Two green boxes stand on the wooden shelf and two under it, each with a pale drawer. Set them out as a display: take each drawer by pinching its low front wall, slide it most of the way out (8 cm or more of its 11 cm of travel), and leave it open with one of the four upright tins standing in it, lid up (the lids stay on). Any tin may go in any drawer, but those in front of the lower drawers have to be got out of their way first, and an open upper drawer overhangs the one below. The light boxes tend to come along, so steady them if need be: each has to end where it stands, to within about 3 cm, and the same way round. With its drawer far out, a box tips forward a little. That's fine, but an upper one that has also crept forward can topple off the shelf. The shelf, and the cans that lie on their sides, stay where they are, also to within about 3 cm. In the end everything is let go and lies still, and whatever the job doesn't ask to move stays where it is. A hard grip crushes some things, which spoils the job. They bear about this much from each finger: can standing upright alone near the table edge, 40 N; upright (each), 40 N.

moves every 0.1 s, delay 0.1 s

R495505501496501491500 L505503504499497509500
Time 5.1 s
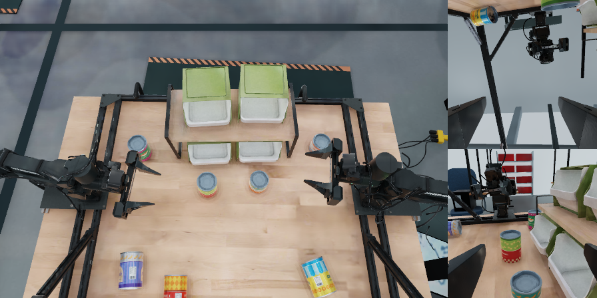C565 R560710335401501513513501599080 L457712315599505487513488598080

R490510501492502482500 L509506508498495518500
R480516501488505471500 L520509515495490529500
R472523502486507463500 L529516520494485537500
R463528501486510458500 L539518521492482542500
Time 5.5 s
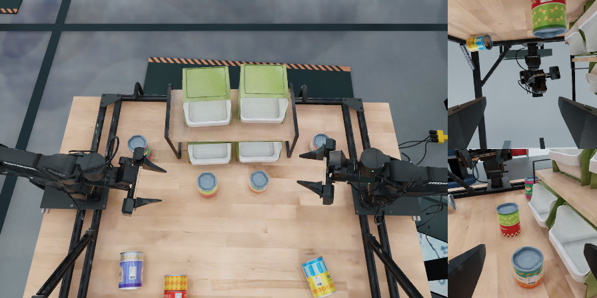C565 R555716336407533516520508598080 L463715319594534496506496600080

R459533501485513455500 L545521522492482544500
R461533498486515455500 L543521519492483545500
R466530498488517456500 L539519516493484544500
R474531500492512470500 L529524510495489530500
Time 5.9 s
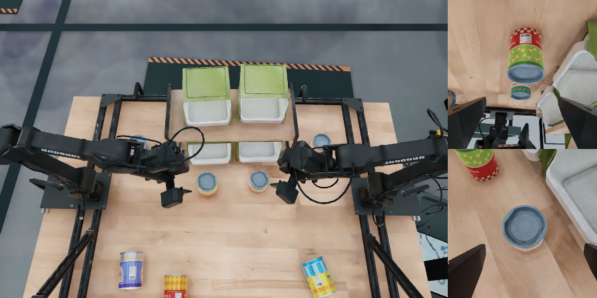C565 R541730336450585518543506590080 L480723328555583509481502598080

R481534503496507483500 L521530507497494517500
R489521502499502494500 L511520504499498507500
R495506500 L505506501
R498498499
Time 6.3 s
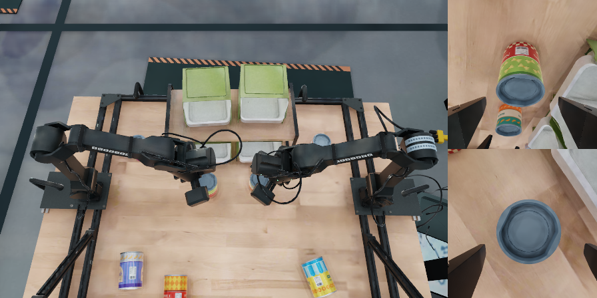C565 R536741337473595518552499585080 L487732330533594509473500596080

hold
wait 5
R495511501499504500500 L505511501
R491523504499508500500 L509525502
R491524504500506500500 L509524503
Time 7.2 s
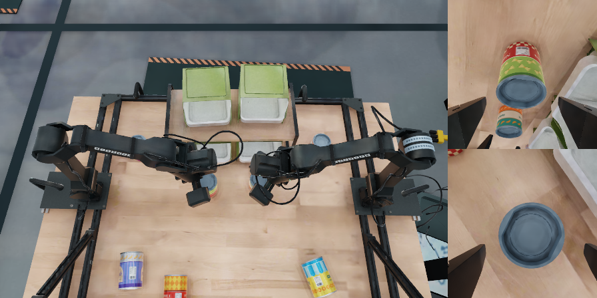C565 R534743337473595518555500584080 L488735330533594510473500596080

R494519504 L507519502
R498510502500500500471 L504509501500500499473
R500504501500500500471 L502503500500500499473
R501501500500500500482 L500500500500500500484
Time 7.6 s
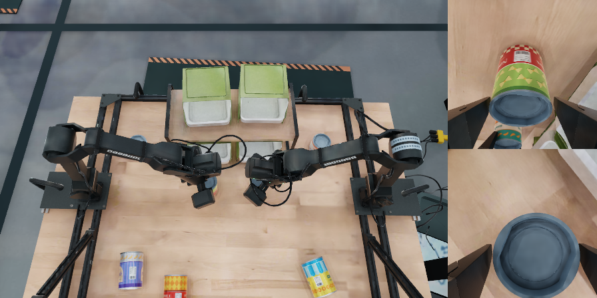C565 R532749338473594519558500581065 L491741331533594510473500596067

R500500499500500500490 L499499500499500500490
R501494500500500500490 L500493500500500500490
R501487500500500500490 L500486499500500500490
R500479500 L500478500
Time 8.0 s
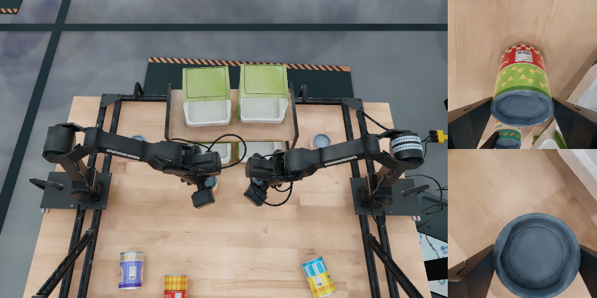C565 R532748338473594519558500581061 L491740331533594510473500596064

R500473500 L500474500
R500483500 L500482501
R501495500 L499494501
hold
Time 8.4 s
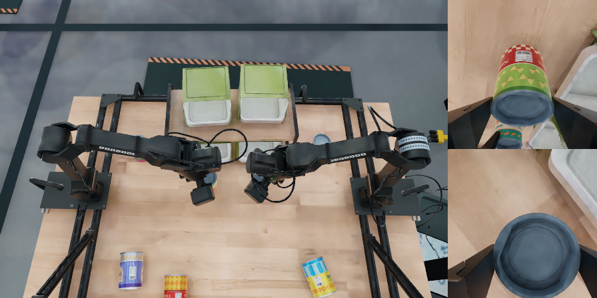C565 R532740338473594519558500581061 L491732331533594510473500596064

hold
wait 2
R511494502500498498490 L486499502500498500490
R523488503501495495490 L474498502500496500490
R539483506501493493490 L456498504502492500490
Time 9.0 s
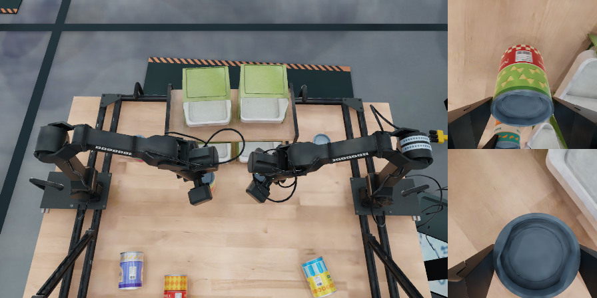C565 R536738339475595519556498583061 L486732331533594510470500596064

R551481508501492493490 L444498505504489500490
R549488508500492497490 L448502506503489500490
R542498508500493499490 L458506507499492499490
R533512506499493503490 L474514506497495499490
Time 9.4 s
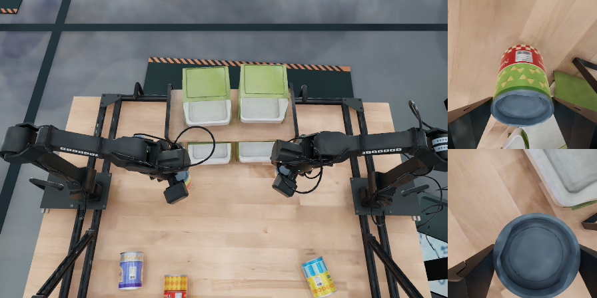C565 R553733341479596517547495588061 L468732333532593518458497591064

R528521504499492506490 L485522504497498499490
R517530502499492505490 L495521502
R509533501499494504490 L498518500
R503528500500497503490 L500511500
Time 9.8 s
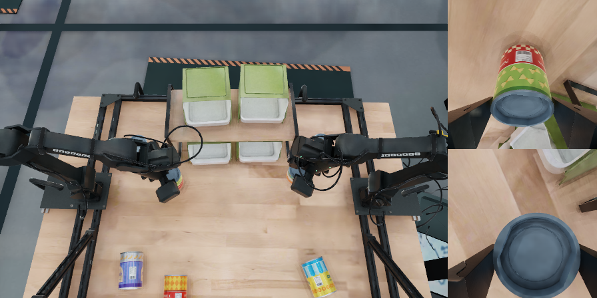C565 R563742343472595513538499592061 L462739335532593516456500590064

R500520499 L500507500
R499511500 L500503500500500500517
R500507500 L500501500500499500517
R500502500499500500519 L501499500500500500512
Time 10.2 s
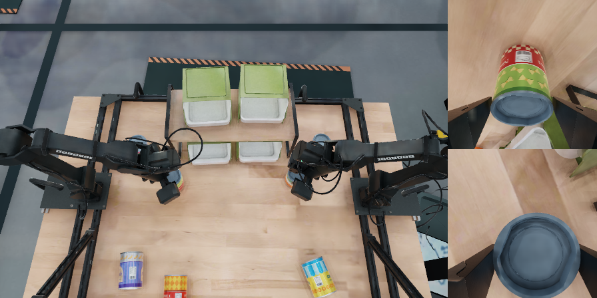C565 R563749343469594512537500593061 L462741334533593516456500590073

R500500500499500500519
R500500500500500500514
hold
hold
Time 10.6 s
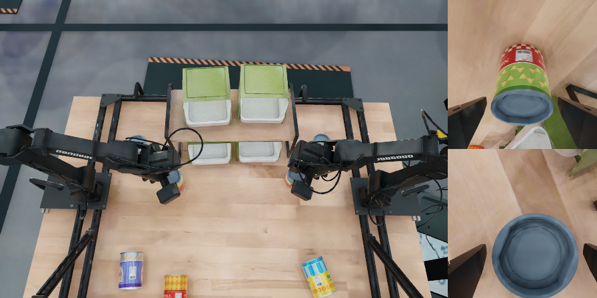C565 R563749343469594512537500593079 L462741334533593516456500590079

hold
hold
R504488498
R509476496
R506471498502499498500
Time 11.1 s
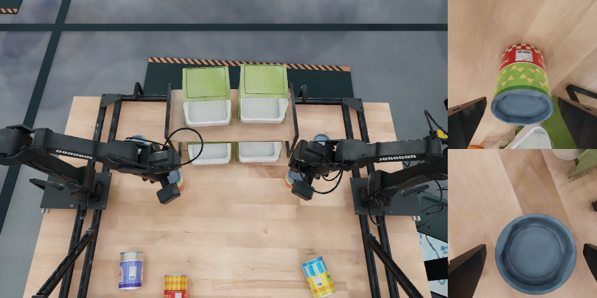C565 R565745342469594512537500593079 L462741334533593516456500590079

R504474499504498496500
R484477503513494491483
R469482505520492486483
R450493508526490481473
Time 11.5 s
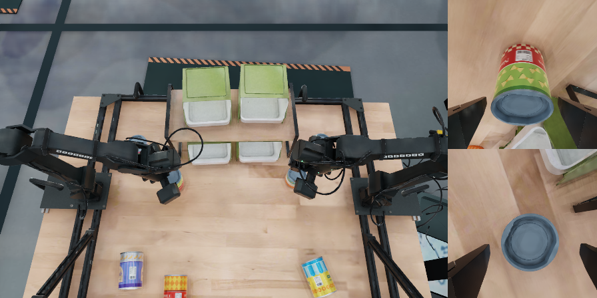C565 R561737342477595521530486594068 L462741334533593516456500590079

R439503510529489479482
R440510510529490480490
R447512511529491482500
R467516513519494488500
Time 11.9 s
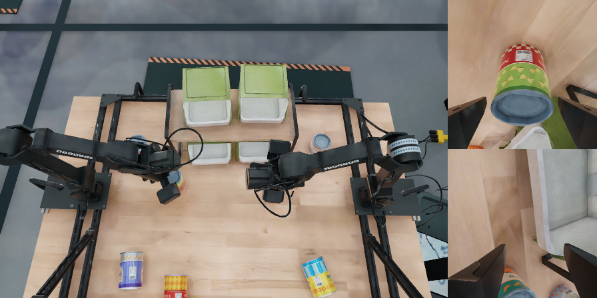C565 R536739347498581559504441581046 L462741334532593516456500590079

R483518515510496494500
R495512510503499498500
R499504503
hold
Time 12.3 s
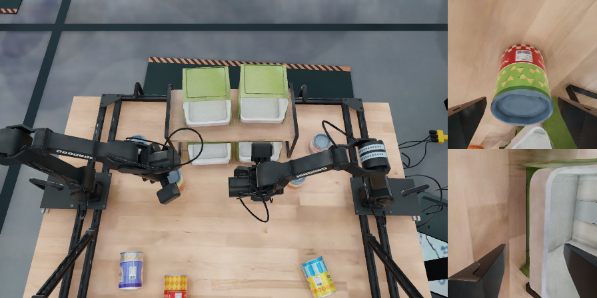C565 R532744351499576565498435576046 L462741334532593516456500590079

hold
hold
hold
R499507507
R499515513
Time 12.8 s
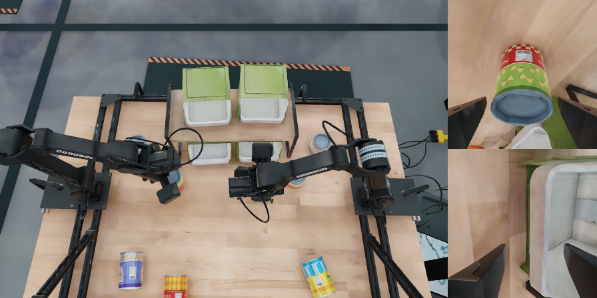C565 R532744351500576565498435576046 L462741334532593516456500590079

R500515513
R500512510
R501506504500500500464
R501503499500500500464
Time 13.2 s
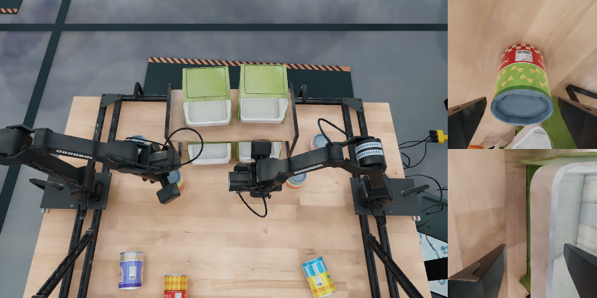C565 R532749356500576565498435576034 L462741334532593516456500590079

R501502495500500499476
R500501493500499500494
R501502488
R501502483
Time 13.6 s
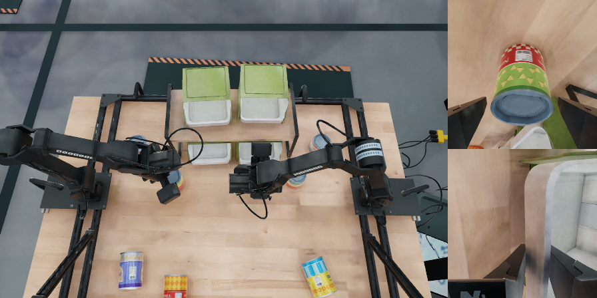C565 R532749354499575566498434575015 L462741334532593516456500590079

R501502480
R501502481499501499506
R502503481
R501503481
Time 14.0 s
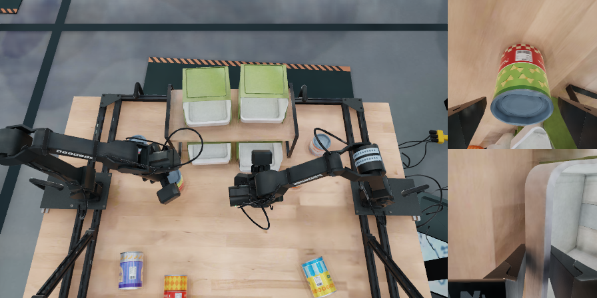C565 R532749347499575566498434575015 L462741334532593516456500590079

R501503481
R501502481
R502502480
R501501481
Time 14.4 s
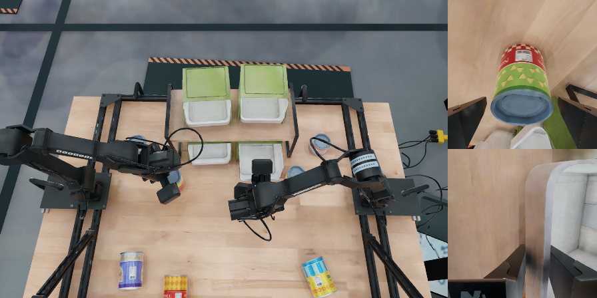C565 R533750339499575566498434575015 L462741334532593516456500590079

R502502482
R501502481
R501501488500500499528
R501501496500500499528
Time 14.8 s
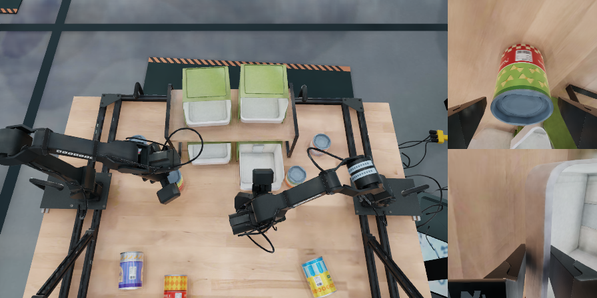C565 R533751331499575566498434575023 L462741334532593516456500590079

R501500500499500500518
hold
hold
hold
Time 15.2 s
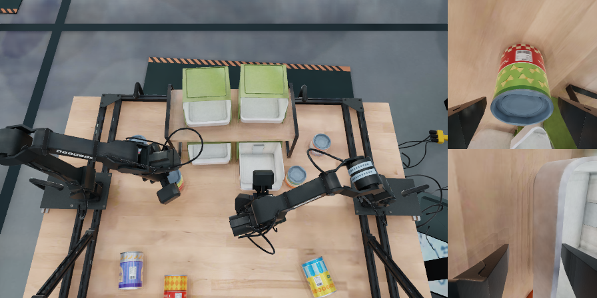C565 R533751332500576565498435576041 L462741334532593516456500590079

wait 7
R495493493
R490485487
R490481485 L496489498
R493481486499501500500 L492477496
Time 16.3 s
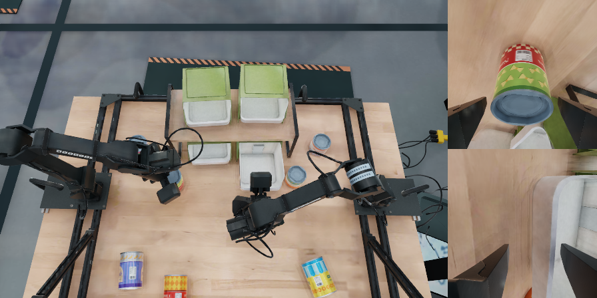C565 R531747328499576565497435576041 L462740334533593516456500590079

R505479490495504502519 L493474496502501501500
R515476493491507505519 L496478499504501503500
R530472498484511508529 L512488504510504508483
R542469500480513511520 L525497509516507512483
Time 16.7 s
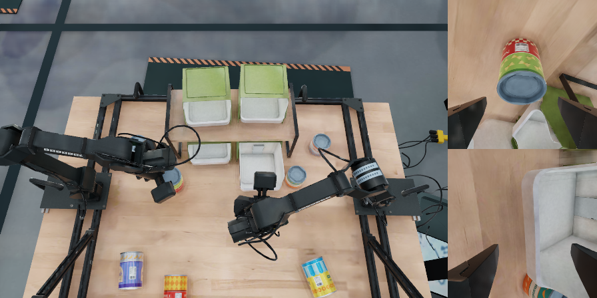C565 R534738324500581558505442581062 L461732334530593519458495590076

R545476505480511511513 L544506514525512516474
R542484510482508511500 L558510516531515519483
R541496522481507511500 L560513517532514518490
R542503531479507511500 L556514515531513516500
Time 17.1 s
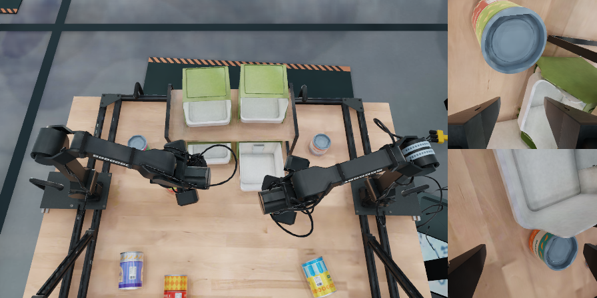C565 R551729327494594535526468591079 L479735339515587548479456587047

R538513535481506512500 L535519517520508511500
R533518534483505514500 L518521518509504505500
R517524523490503510500 L505514512
R503527513496501505500 L502505503
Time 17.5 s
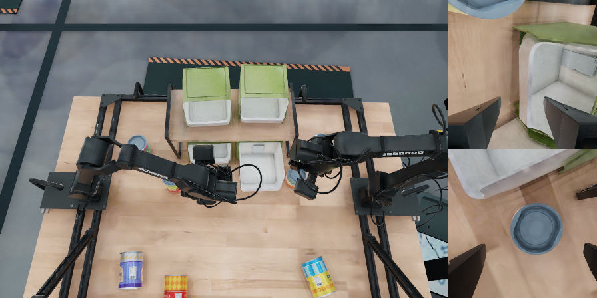C565 R565735340480597511537497593079 L492743345510575565495435576047

R497516504
R499506501
hold
hold
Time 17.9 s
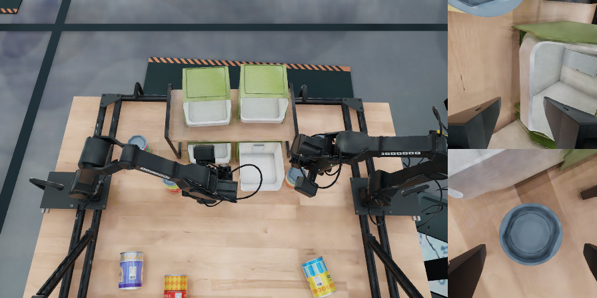C565 R566740342477597509538500593079 L492743346510575565496435576047

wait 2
R497511501 L501507507
R493522502 L502514513
R493524503 L501515513
R494519502 L501512510
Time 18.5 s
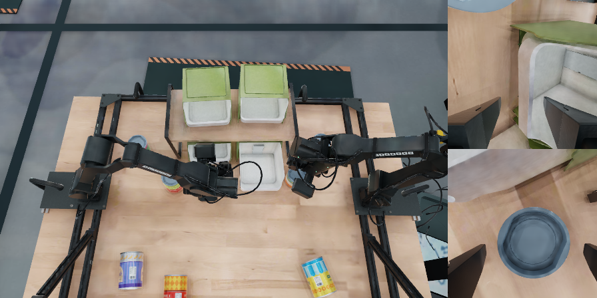C565 R564746342477597509538500593079 L492747349510575565495435576047

R497510501500500500471 L501507503500500500464
R500504500500500500471 L500504498500500500464
R501501500500500500482 L500501494500501500476
R501501500500500500490 L500501493500501501494
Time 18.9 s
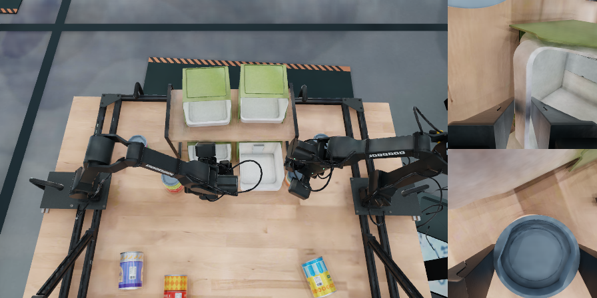C565 R563749343477597509538500592061 L493749350511575566495434575015

R501494500500500500490 L501501488500500500495
R501487500500500500490 L501501483
R500478500 L501502481
R500473500 L501502481500500501505
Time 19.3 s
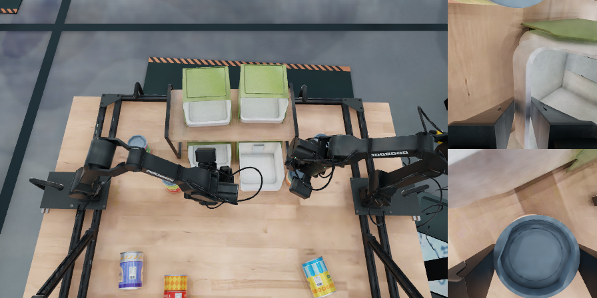C565 R563746343477597509538500592061 L493749345511574566495434575015

R500482500 L501502482
R500494500 L501502481
L500503481
L501503481
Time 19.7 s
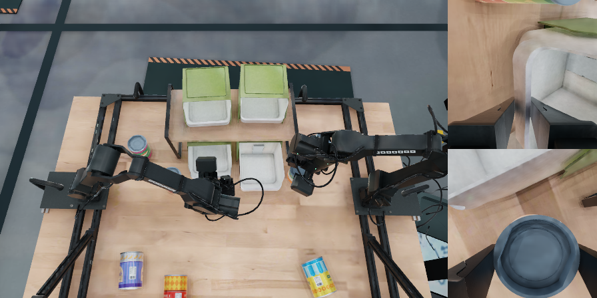C565 R563741343477597509538500593061 L494749338510574566495434575015

L501502482499500500500
L501502481
L500502481
L501502481
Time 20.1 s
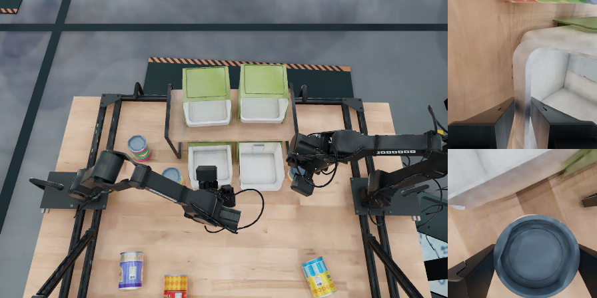C565 R563741343477597509538500593061 L494750330511574566495434575015

L500501488500500500528
L500501495500500500528
L500501500500500500518
hold
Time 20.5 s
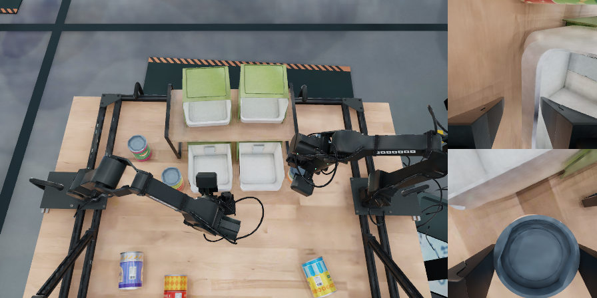C565 R563741343477597509538500593061 L494750326511574566495434575042

hold
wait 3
R498492489496498497490 L505492493
R496485478491496493490 L511483487
R493477468488495492490 L512478485499500500519
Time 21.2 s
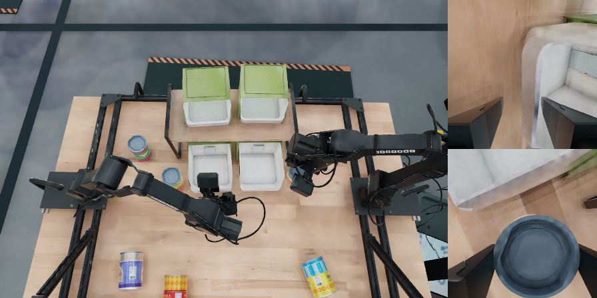C565 R562738340479598506536502593061 L496749325511575566495434575042

R495475464488495490490 L508478488498499499519
R491477469492497495490 L496473496492497496529
R490484475495499499490 L485469504487494493519
R484490483498501506490 L465466514480491489513
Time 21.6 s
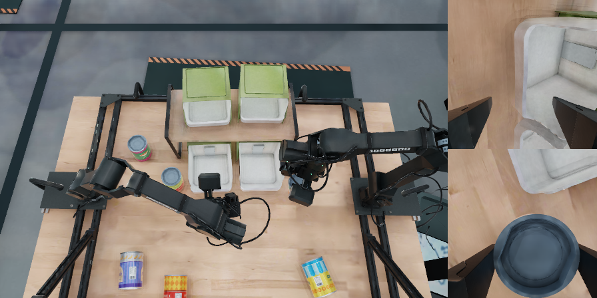C565 R559729326488599491532513594061 L495737322511580559489442581077

R479493486501501511490 L451464520476490487500
R475495492504502514490 L441473520475489485500
R473496497506504515490 L438483518475489485500
R473497503507505513490 L440500514477489486500
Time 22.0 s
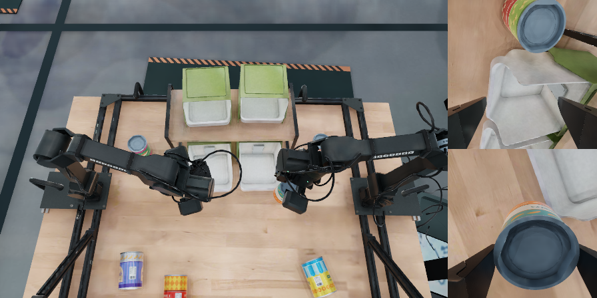C565 R550727323474596494532515594061 L476725329519591536469471591079

R474497507507505511490 L445510509479490486500
R474498515510504507490 L470521505487494491500
R474499519512504503490 L493526505494497495500
R476503526513504497490 L503516502
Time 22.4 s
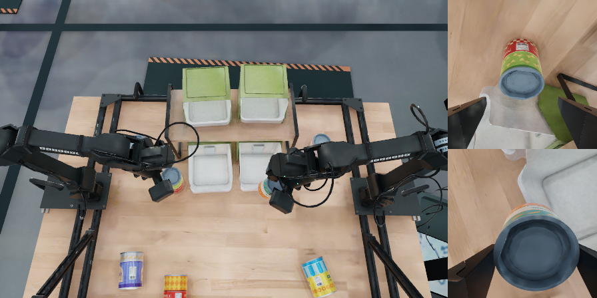C565 R538726328461592510537506593061 L459731333531594516455499590079

R477506531514503493490 L501505501
R482510530513501490490
R487512526511500490490
R491515521507500492490
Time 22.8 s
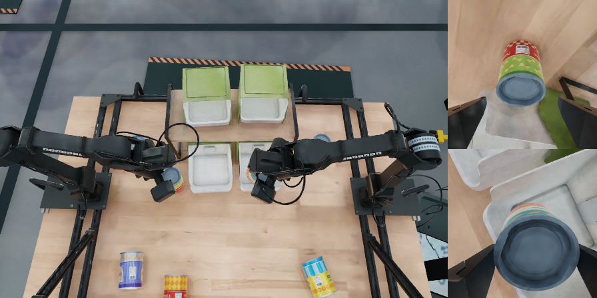C565 R531730339472592526538485591061 L460732333531594516455500589079

R493519517505500494490
R496525512502500497490
R498529508
R500526506
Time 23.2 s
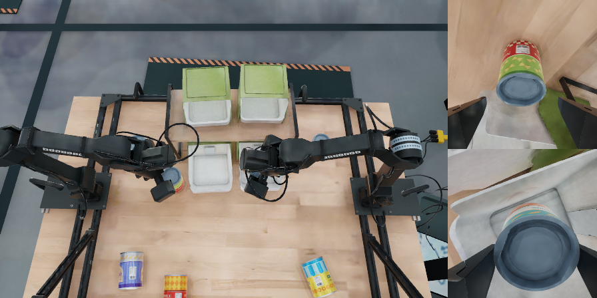C565 R529738344477592530537480591061 L460732333531594516455500589079

R500520504
R500511502
R500507501
R500503501500500499515
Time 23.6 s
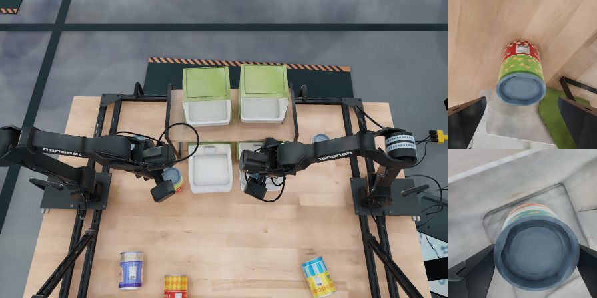C565 R529744346477593530537480591061 L460732333531594516455500589079

R500501500500500500515
R500500500500500500511
hold
hold
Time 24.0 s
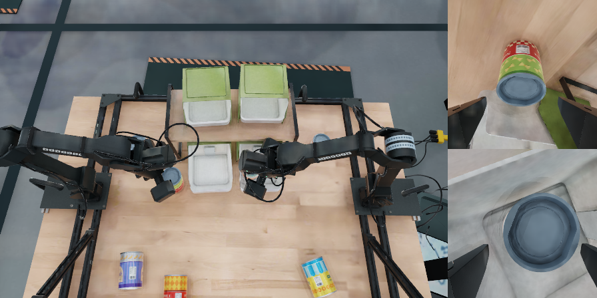C565 R529745346477593530537480591075 L460732333531594516455500589079

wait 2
R504489496 L504511502
R507477492 L508523504
R508465494503497500500 L508524504
R509461499507495500500 L506519503
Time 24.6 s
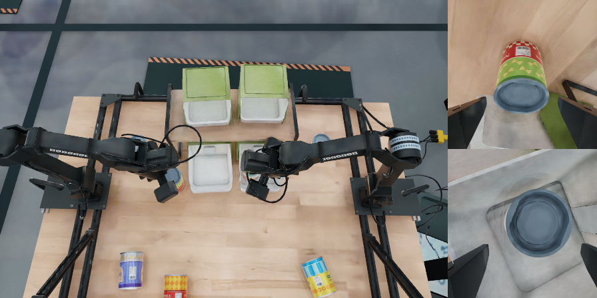C565 R531737344477592531536479591075 L462739335532594516455500589079

R510454517516489498482 L503510501500500500474
R509447531524484497482 L501504500500500500474
R508446540527483496478 L500500500500500500484
R508448540525485496487 L500500500500500500489
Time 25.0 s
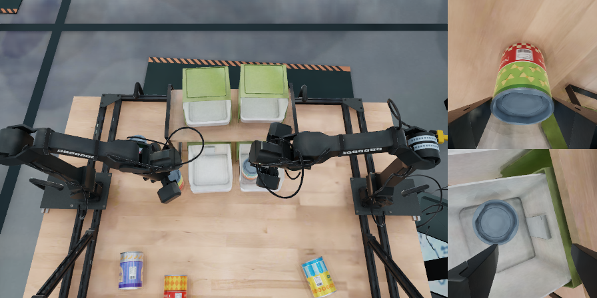C565 R534720352473584547519457588056 L463741335532593516455500589064

R505461534519488496493 L499494500500500501490
R502472529515490497500 L500487500500500500489
R497492522509493498500 L500479500
R493506519504496499500 L500474500
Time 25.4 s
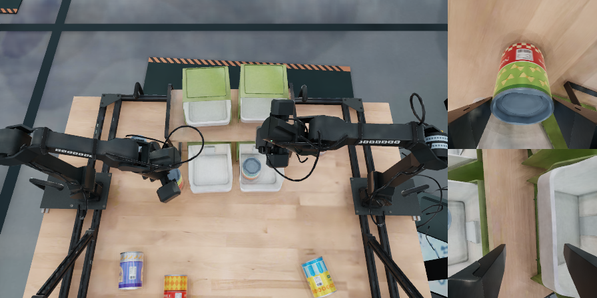C565 R534706365467572560502436577046 L463738335531594516455500589064

R495509510 L500482500
R498503503 L500494500
hold
hold
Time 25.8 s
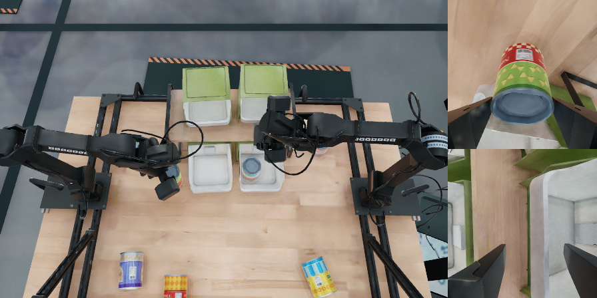C565 R533708369466571561500435576046 L463732335532594516455500589064

hold
R497506506 L503497486500499502490
R494513512 L507493473501498503490
R493514513 L512487460502497501490
R493511509 L513485455503497500490
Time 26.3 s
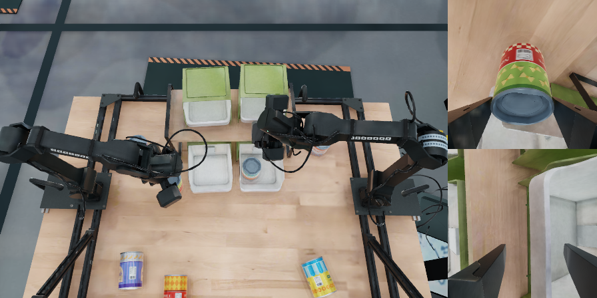C565 R532711372466572561500435576046 L465730327529594517454498589064

R497505503501500500464 L514486461504497499490
R499502498501500500464 L514487473503496498490
R500501495500500500476 L517488483503497496490
R500502494500500500494 L521487489502497494490
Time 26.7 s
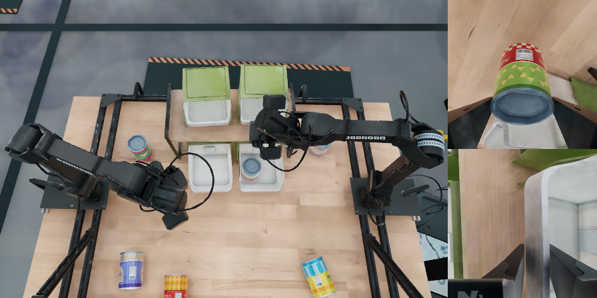C565 R531713373466571562500434575016 L470725314530593523451495587064

R499502488500500500495 L524488497502497494490
R500503482499500500495 L526488503501496494490
R500503479499500500495 L526490511501497496490
R500503480499500500505 L526492517502498497490
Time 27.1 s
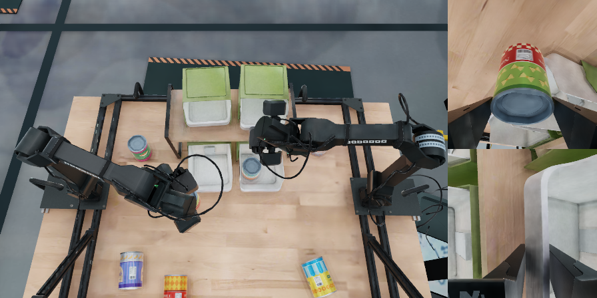C565 R530713368466571562500435576015 L480721313536589527446497584064

R500502480 L523495524
R500503480 L521497528502500500490
R500503480 L518501534501502503490
R500502479 L515504539501504505490
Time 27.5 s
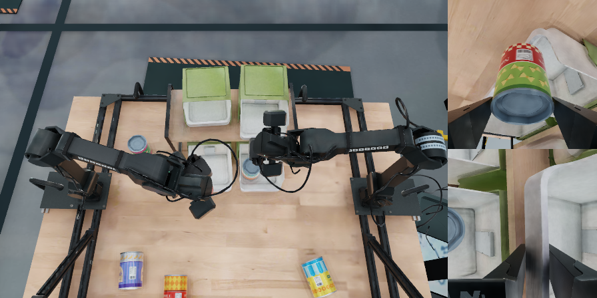C565 R530714360465571561500435576015 L489719323536589529445495584064

R500502480 L511509539501504505490
R499502480 L508510537501504505490
R499501487500500500527 L505515528500503504490
R500500496500500500527 L504518521500502503490
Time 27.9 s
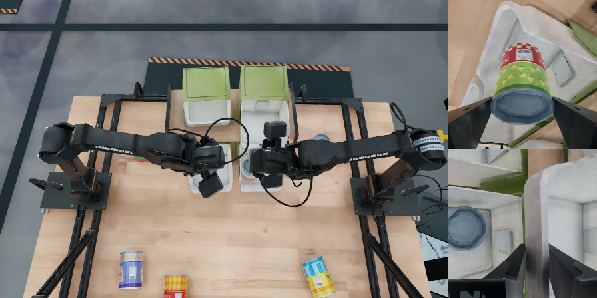C565 R530715351465571561500435576023 L493724340531591527451491586064

R500500500499500500519 L502525512
L501531506
L500527503
L500521502
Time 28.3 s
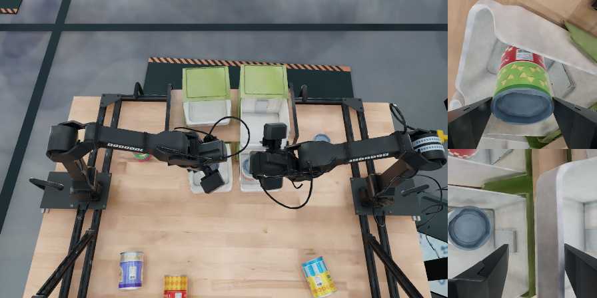C565 R530715351466571561500435576042 L493733342530592527452490587064

L500512502
L500507501
L500502500500500500514
L500500500500500500514
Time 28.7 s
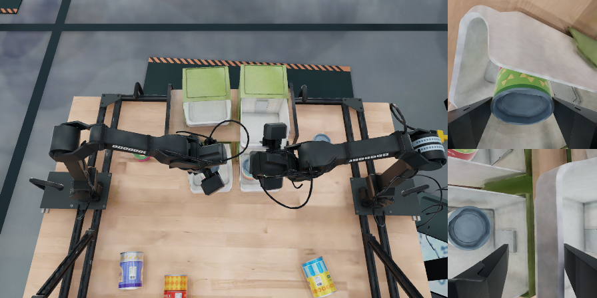C565 R530715351466571561500435576042 L493738343530592527452490587065

L500500500500500500511
hold
hold
hold
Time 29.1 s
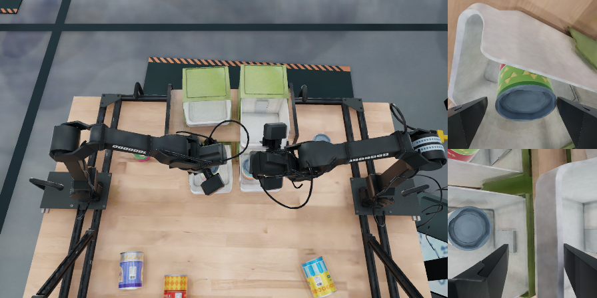C565 R530715351466571561500435576042 L493738343530591527452490587077

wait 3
R494491494 L495487496
R489484487 L490472492
R492482481499500500500 L490461498505504501482
R498486481498502500500 L491460505511507503482
R513493483496503499518 L496450523524514509476
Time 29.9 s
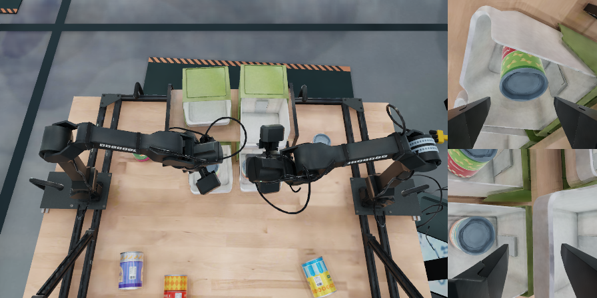C565 R527708345466572560500436577042 L490724342530590531456484589061

R525498485493505498518 L499442539534520515486
R546504488489508497529 L500450541534519518492
R561506489487510497520 L499463537529514518500
R570511500485511497513 L501488529517507512500
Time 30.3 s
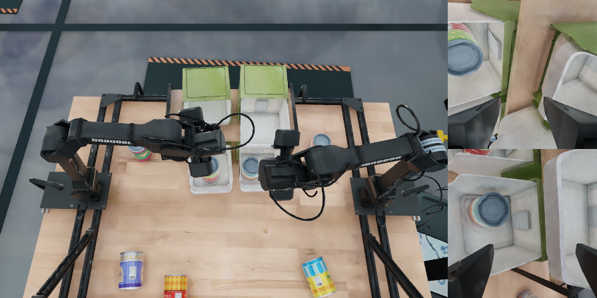C565 R544708340475580554507446584076 L490706356524576560487441580047

R571515510484511497500 L504505525508503506500
R566525525481510495500 L503509513502501503500
R558532534479509493500 L501504504
R550536544478506495500
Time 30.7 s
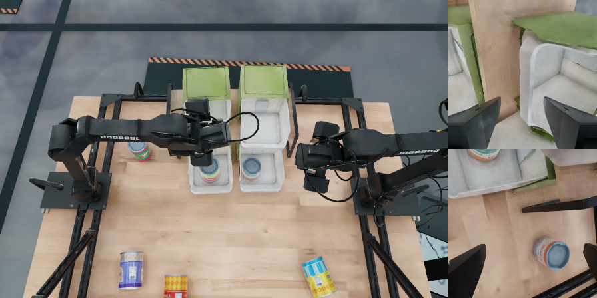C565 R571717349488593534519468593079 L491707362521573565494435576047

R544535548477505500500
R539535549482504507500
R535534548487503513500
R519534532493501510500
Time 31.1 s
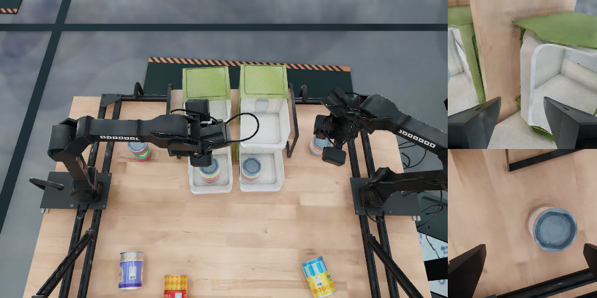C565 R587731367481598509527497596079 L491707362521573565494435576047

R506535520497501506500
R499522507
R501507503
hold
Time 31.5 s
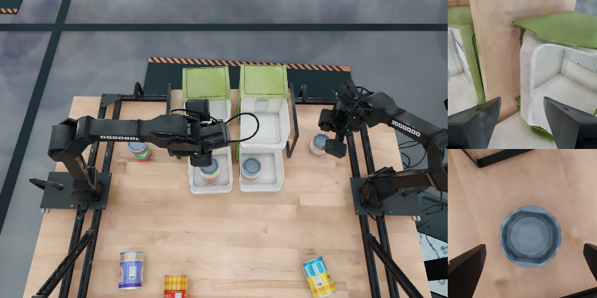C565 R589739372476597506528501596079 L491707362521573565494435576047

hold
hold
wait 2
R497512501500504500500 L502507506
R494523503500508500500 L504513513
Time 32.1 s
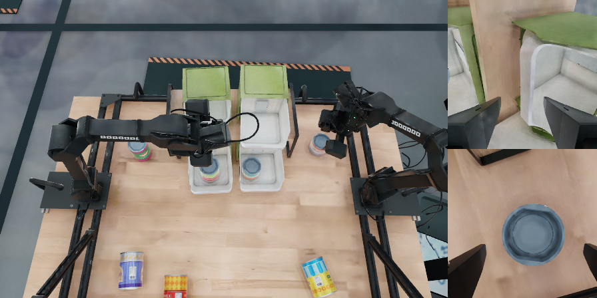C565 R589741372476597506528501596079 L491708363521573565494435576047

R494525502500506500500 L504514513
R496520502 L504511510
R498511501500500500471 L503506503501501500463
R499503500500500500471 L501503499501500500463
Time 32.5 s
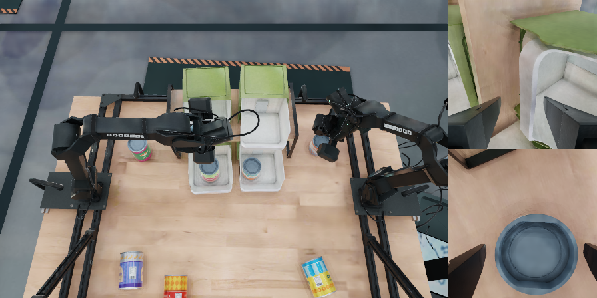C565 R587749373476597508534501594069 L492713367521573565494435576034

R500500500500500500482 L500499495500500500476
R501500500499500500490 L500500494500500500495
R500494500500500499490 L502501488500500500495
R500488499500500499490 L502502483500500500495
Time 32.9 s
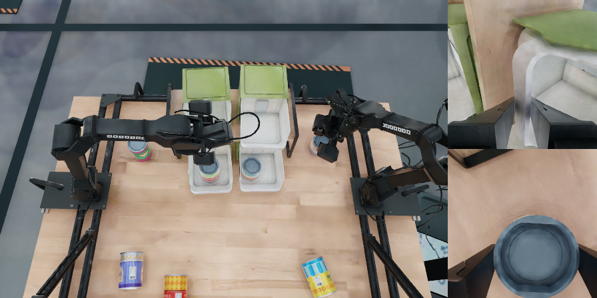C565 R587748373476597508534501594061 L492713365521573565494435575015

R500478499 L502502479499500500505
R501473500 L502503480
R500482500 L502502480
R500494500 L503502480
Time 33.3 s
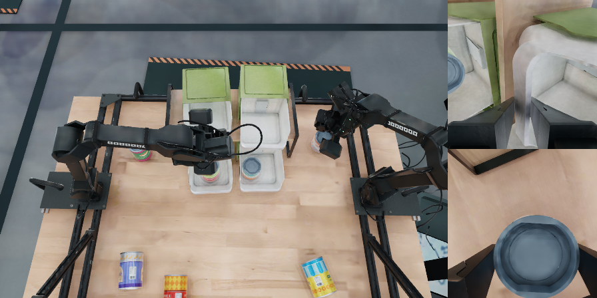C565 R587740373477597508534501594061 L493713357521573565494435575015

L502502480
L502502480
L502501479
L502501480
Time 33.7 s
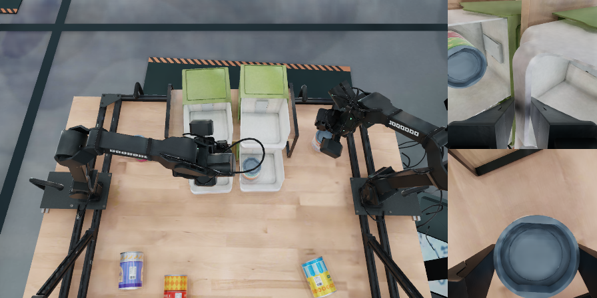C565 R587740373477597508534501594061 L494714349521573565494435575015

L502501489500500500528
L501501496500501500528
L500499500500500499519
hold
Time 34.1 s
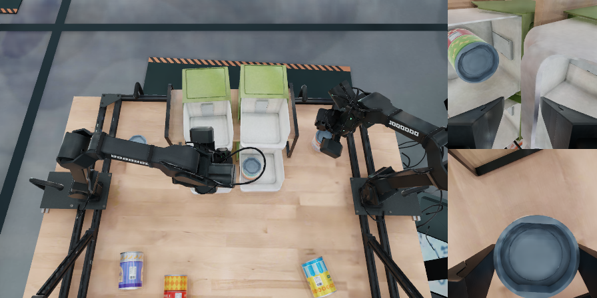C565 R587740373477597508534501594061 L494714345521573565494435575041

hold
hold
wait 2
R492491493501500499490 L506491494
R483481486503500497490 L511483488
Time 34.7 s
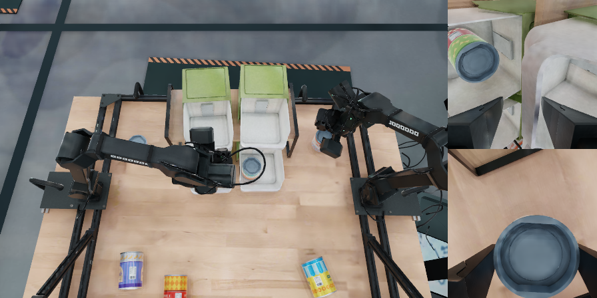C565 R586739372477597508534500594061 L495714345521573565494435575042

R473466475506501497490 L510481482
R470457468508501497490 L506484482498500500500
R470450461510501501490 L493491482495500500518
R473446459511501505490 L480498482493499500518
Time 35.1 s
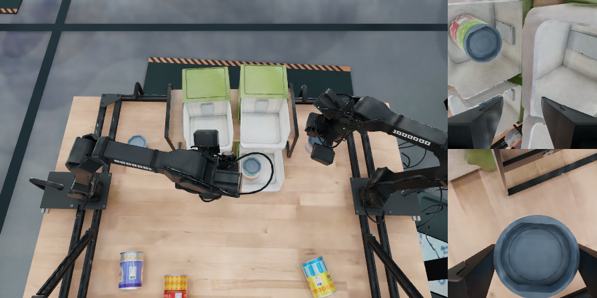C565 R576725362481597517534490594061 L497707338522574564494436576045

R474444459508500510490 L460504482489498500529
R473443461505499513490 L446506482485497500520
R472450469502499513490 L436508492483494499513
R471457474500498512490 L433510502482492499500
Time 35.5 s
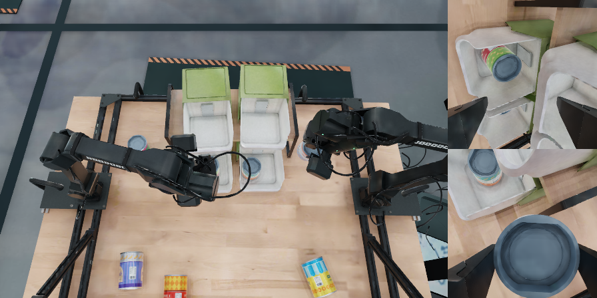C565 R564703347468591527535485592061 L480707332520583552490449585078

R472466485499498509490 L434516517482491499500
R473471489498497506490 L437519526482492498500
R474478497498498504490 L442525533481493498500
R474481499499498502490 L446529536481494498500
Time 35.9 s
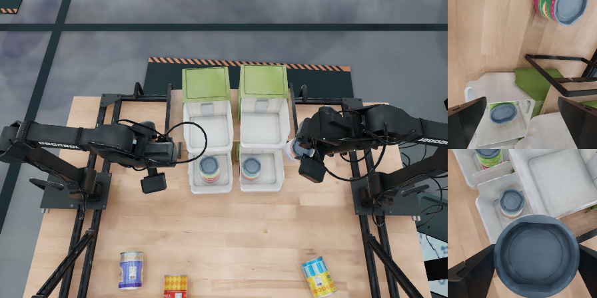C565 R552690341457587525534490594061 L454712340516593532477472593079

R475486505 L449530537483497494500
R476488509500499499490 L452529535485499488500
R476493514500499497490 L460525532492500484500
R477496518501500495490 L467521528498501482500
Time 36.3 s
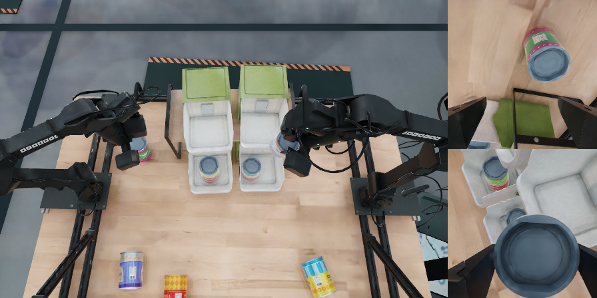C565 R542685343457587524533491594061 L434723354527596511471497596079

R478501525502501493490 L483521520502501488500
R477507530501501491490 L496523513503500493500
R480514535501501490490 L502514506501500497500
R483521536501501490490 L501505502
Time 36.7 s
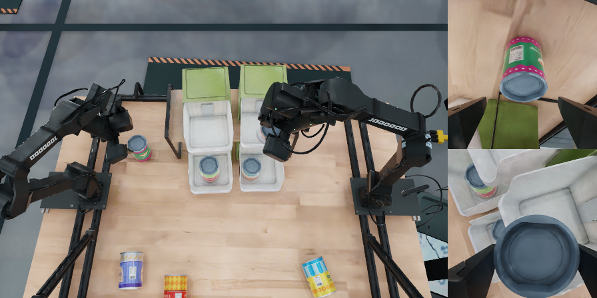C565 R532687355469591525532485593061 L428732362542590513470501595079

R488525530501501492490
R492526523500501495490
R496530514
R498534509
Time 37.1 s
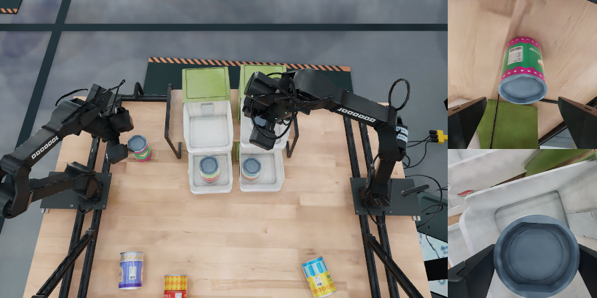C565 R529697365476594526532483593061 L428732362542590512471501596079

R498529506
R499519505
R500510502
R500506501
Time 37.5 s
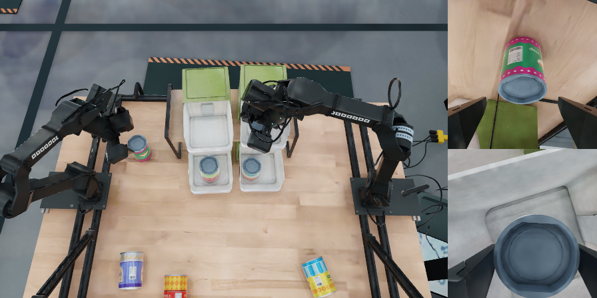C565 R529708367476594525532483593061 L428732362542590512471501596079

R500502500500499500515
R500500500500499500515
R501500500500500500511
hold
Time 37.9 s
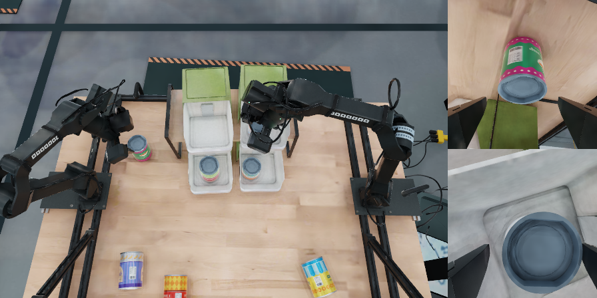C565 R529708367476594526532483593074 L428732362542590512471501596079

hold
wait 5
R503488496 L504511502500496500500
R506476493 L510522503500492500500
R514467489502500500500 L511522503500493500500
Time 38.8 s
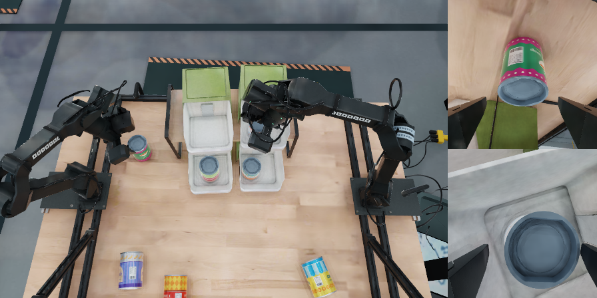C565 R530704366476594525531483593075 L430736362541590513466502594079

R521465486503499500500 L508517503
R534473485505498499505 L504509502500500500474
R543481485508497500505 L501504500500501500474
R549498482502499499500 L500501500500500500484
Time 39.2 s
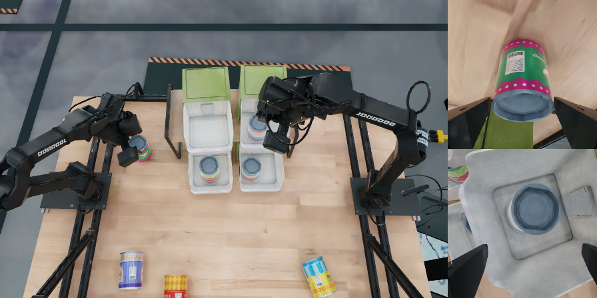C565 R539693361475592530530478593078 L432741363541590515464501593067

R550507479496502498500 L500500500500500500490
R543516480494503499500 L500493500500500500490
R536520481494502501500 L500487500500500500490
R519514490497501501500 L500478500
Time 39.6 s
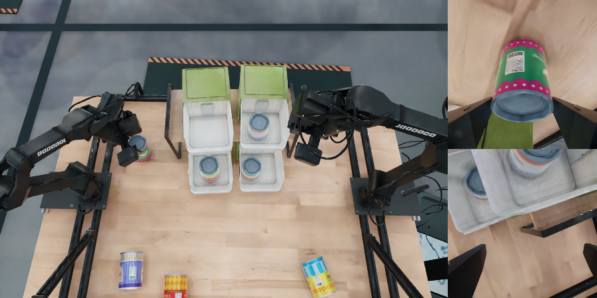C565 R560697352477593527531481593079 L432738363541590514464501593064

R505504497 L500474500
L500482500
L500494500
hold
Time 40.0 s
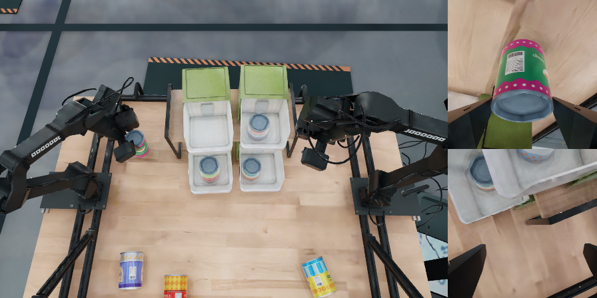C565 R561698351476594525531483593079 L432732363541590515463501593064

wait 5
L504486502503500498490
L510473504506499496490
L515452504510498493490
L518439502511497491490
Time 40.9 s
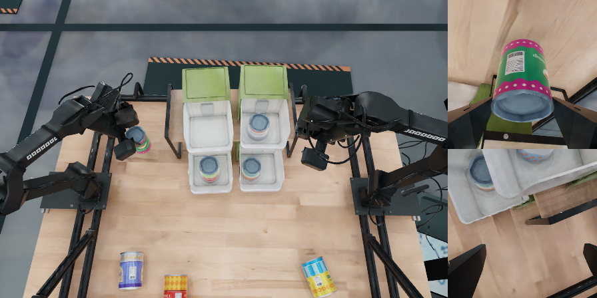C565 R561697351476594526531482593079 L435722364545587522463496593064

L520430499512498488490
L521429495511499487490
L525430494510501486490
L530430494508503486490
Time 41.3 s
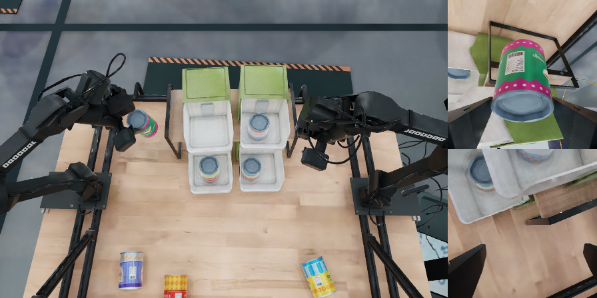C565 R561697351476594526531482593079 L443698363557575534460489591064

L540437495506505487490
L547443497504506488490
L555456498499505494490
L559465498496504498490
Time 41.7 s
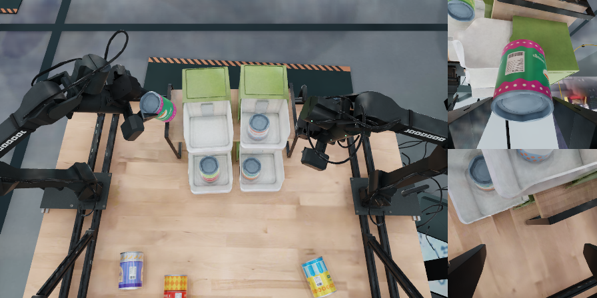C565 R561697351476594526531482593079 L460674362571562534465488593064

L557483495493500505490
L551499495490497511490
L541517495489493518490
L534529495490490521490
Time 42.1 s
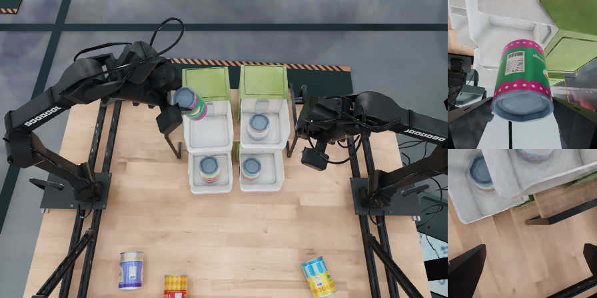C565 R561697351476594526531482593079 L482669360564572528465495594064

L526546497493490520490
L521558501495492517490
L512554503498496510490
L505546503500498503490
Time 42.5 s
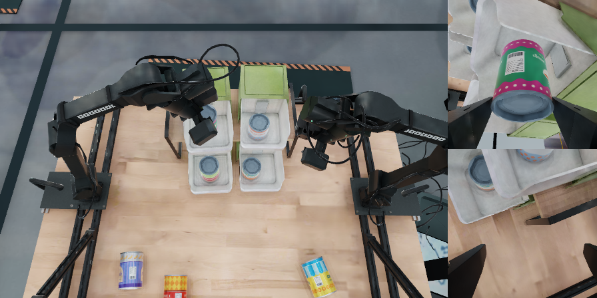C565 R561697351476594526531482593079 L492688359540588526456493590064

L501531504
L500521503
L500511502
L500507501
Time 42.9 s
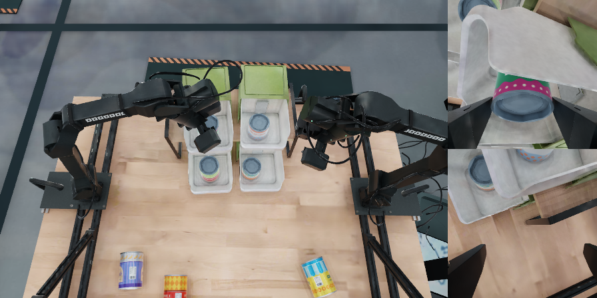C565 R561697351476594526531482593079 L493700360538588527455492589064

L500502500500500500514
L500500500500500500514
L500499500500500500511
hold
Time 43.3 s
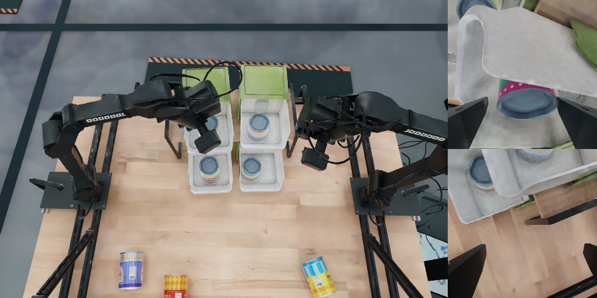C565 R561697351476594526531482593079 L493701361538588527455492589076

hold
hold
L494487500
L489475497
L488473492
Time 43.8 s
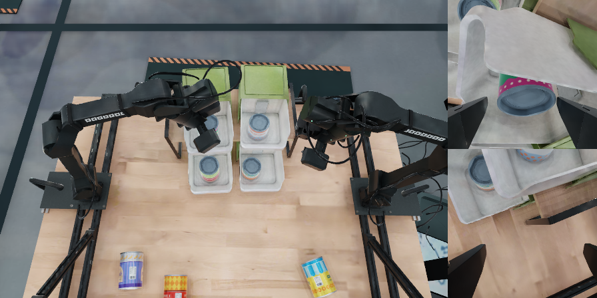C565 R561697351476594526531482593079 L492698360538588527455492589077

L490475488
L495480470499500501500
L499481455
L502483450
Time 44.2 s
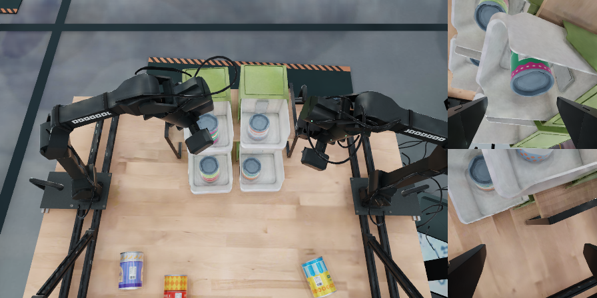C565 R561697351476594526531482593079 L489688352538589527455492589077

L501485454
L501492474
L500498492
hold
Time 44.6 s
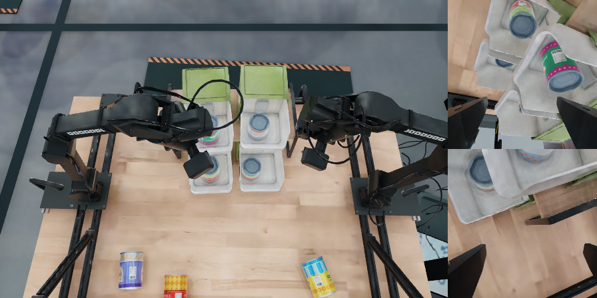C565 R561697351476594526531482593079 L489684338538589527454492589077

hold
hold
hold
hold
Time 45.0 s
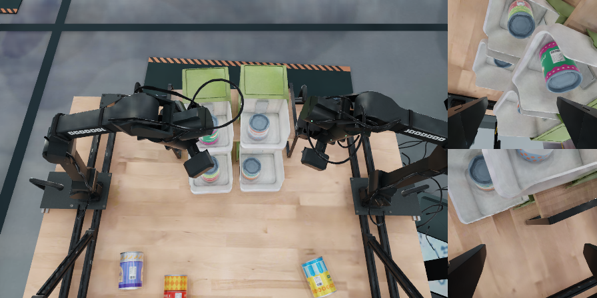C565 R561697351476594526531482593079 L489684338537589527455492589077

hold
hold
hold
hold
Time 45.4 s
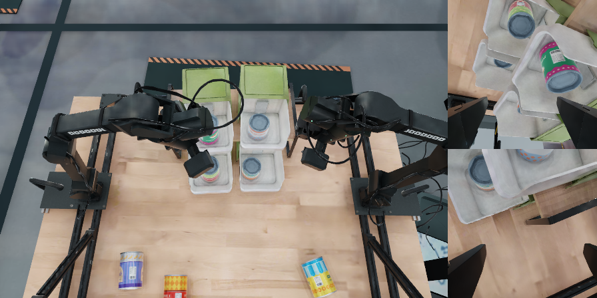C565 R561697351476594526531482593079 L489684338537589527455492589077

hold
hold
hold
hold
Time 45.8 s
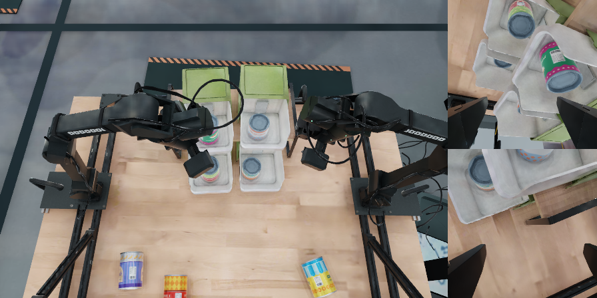C565 R561697351476594526531482593079 L489684338537589527455492589077

done
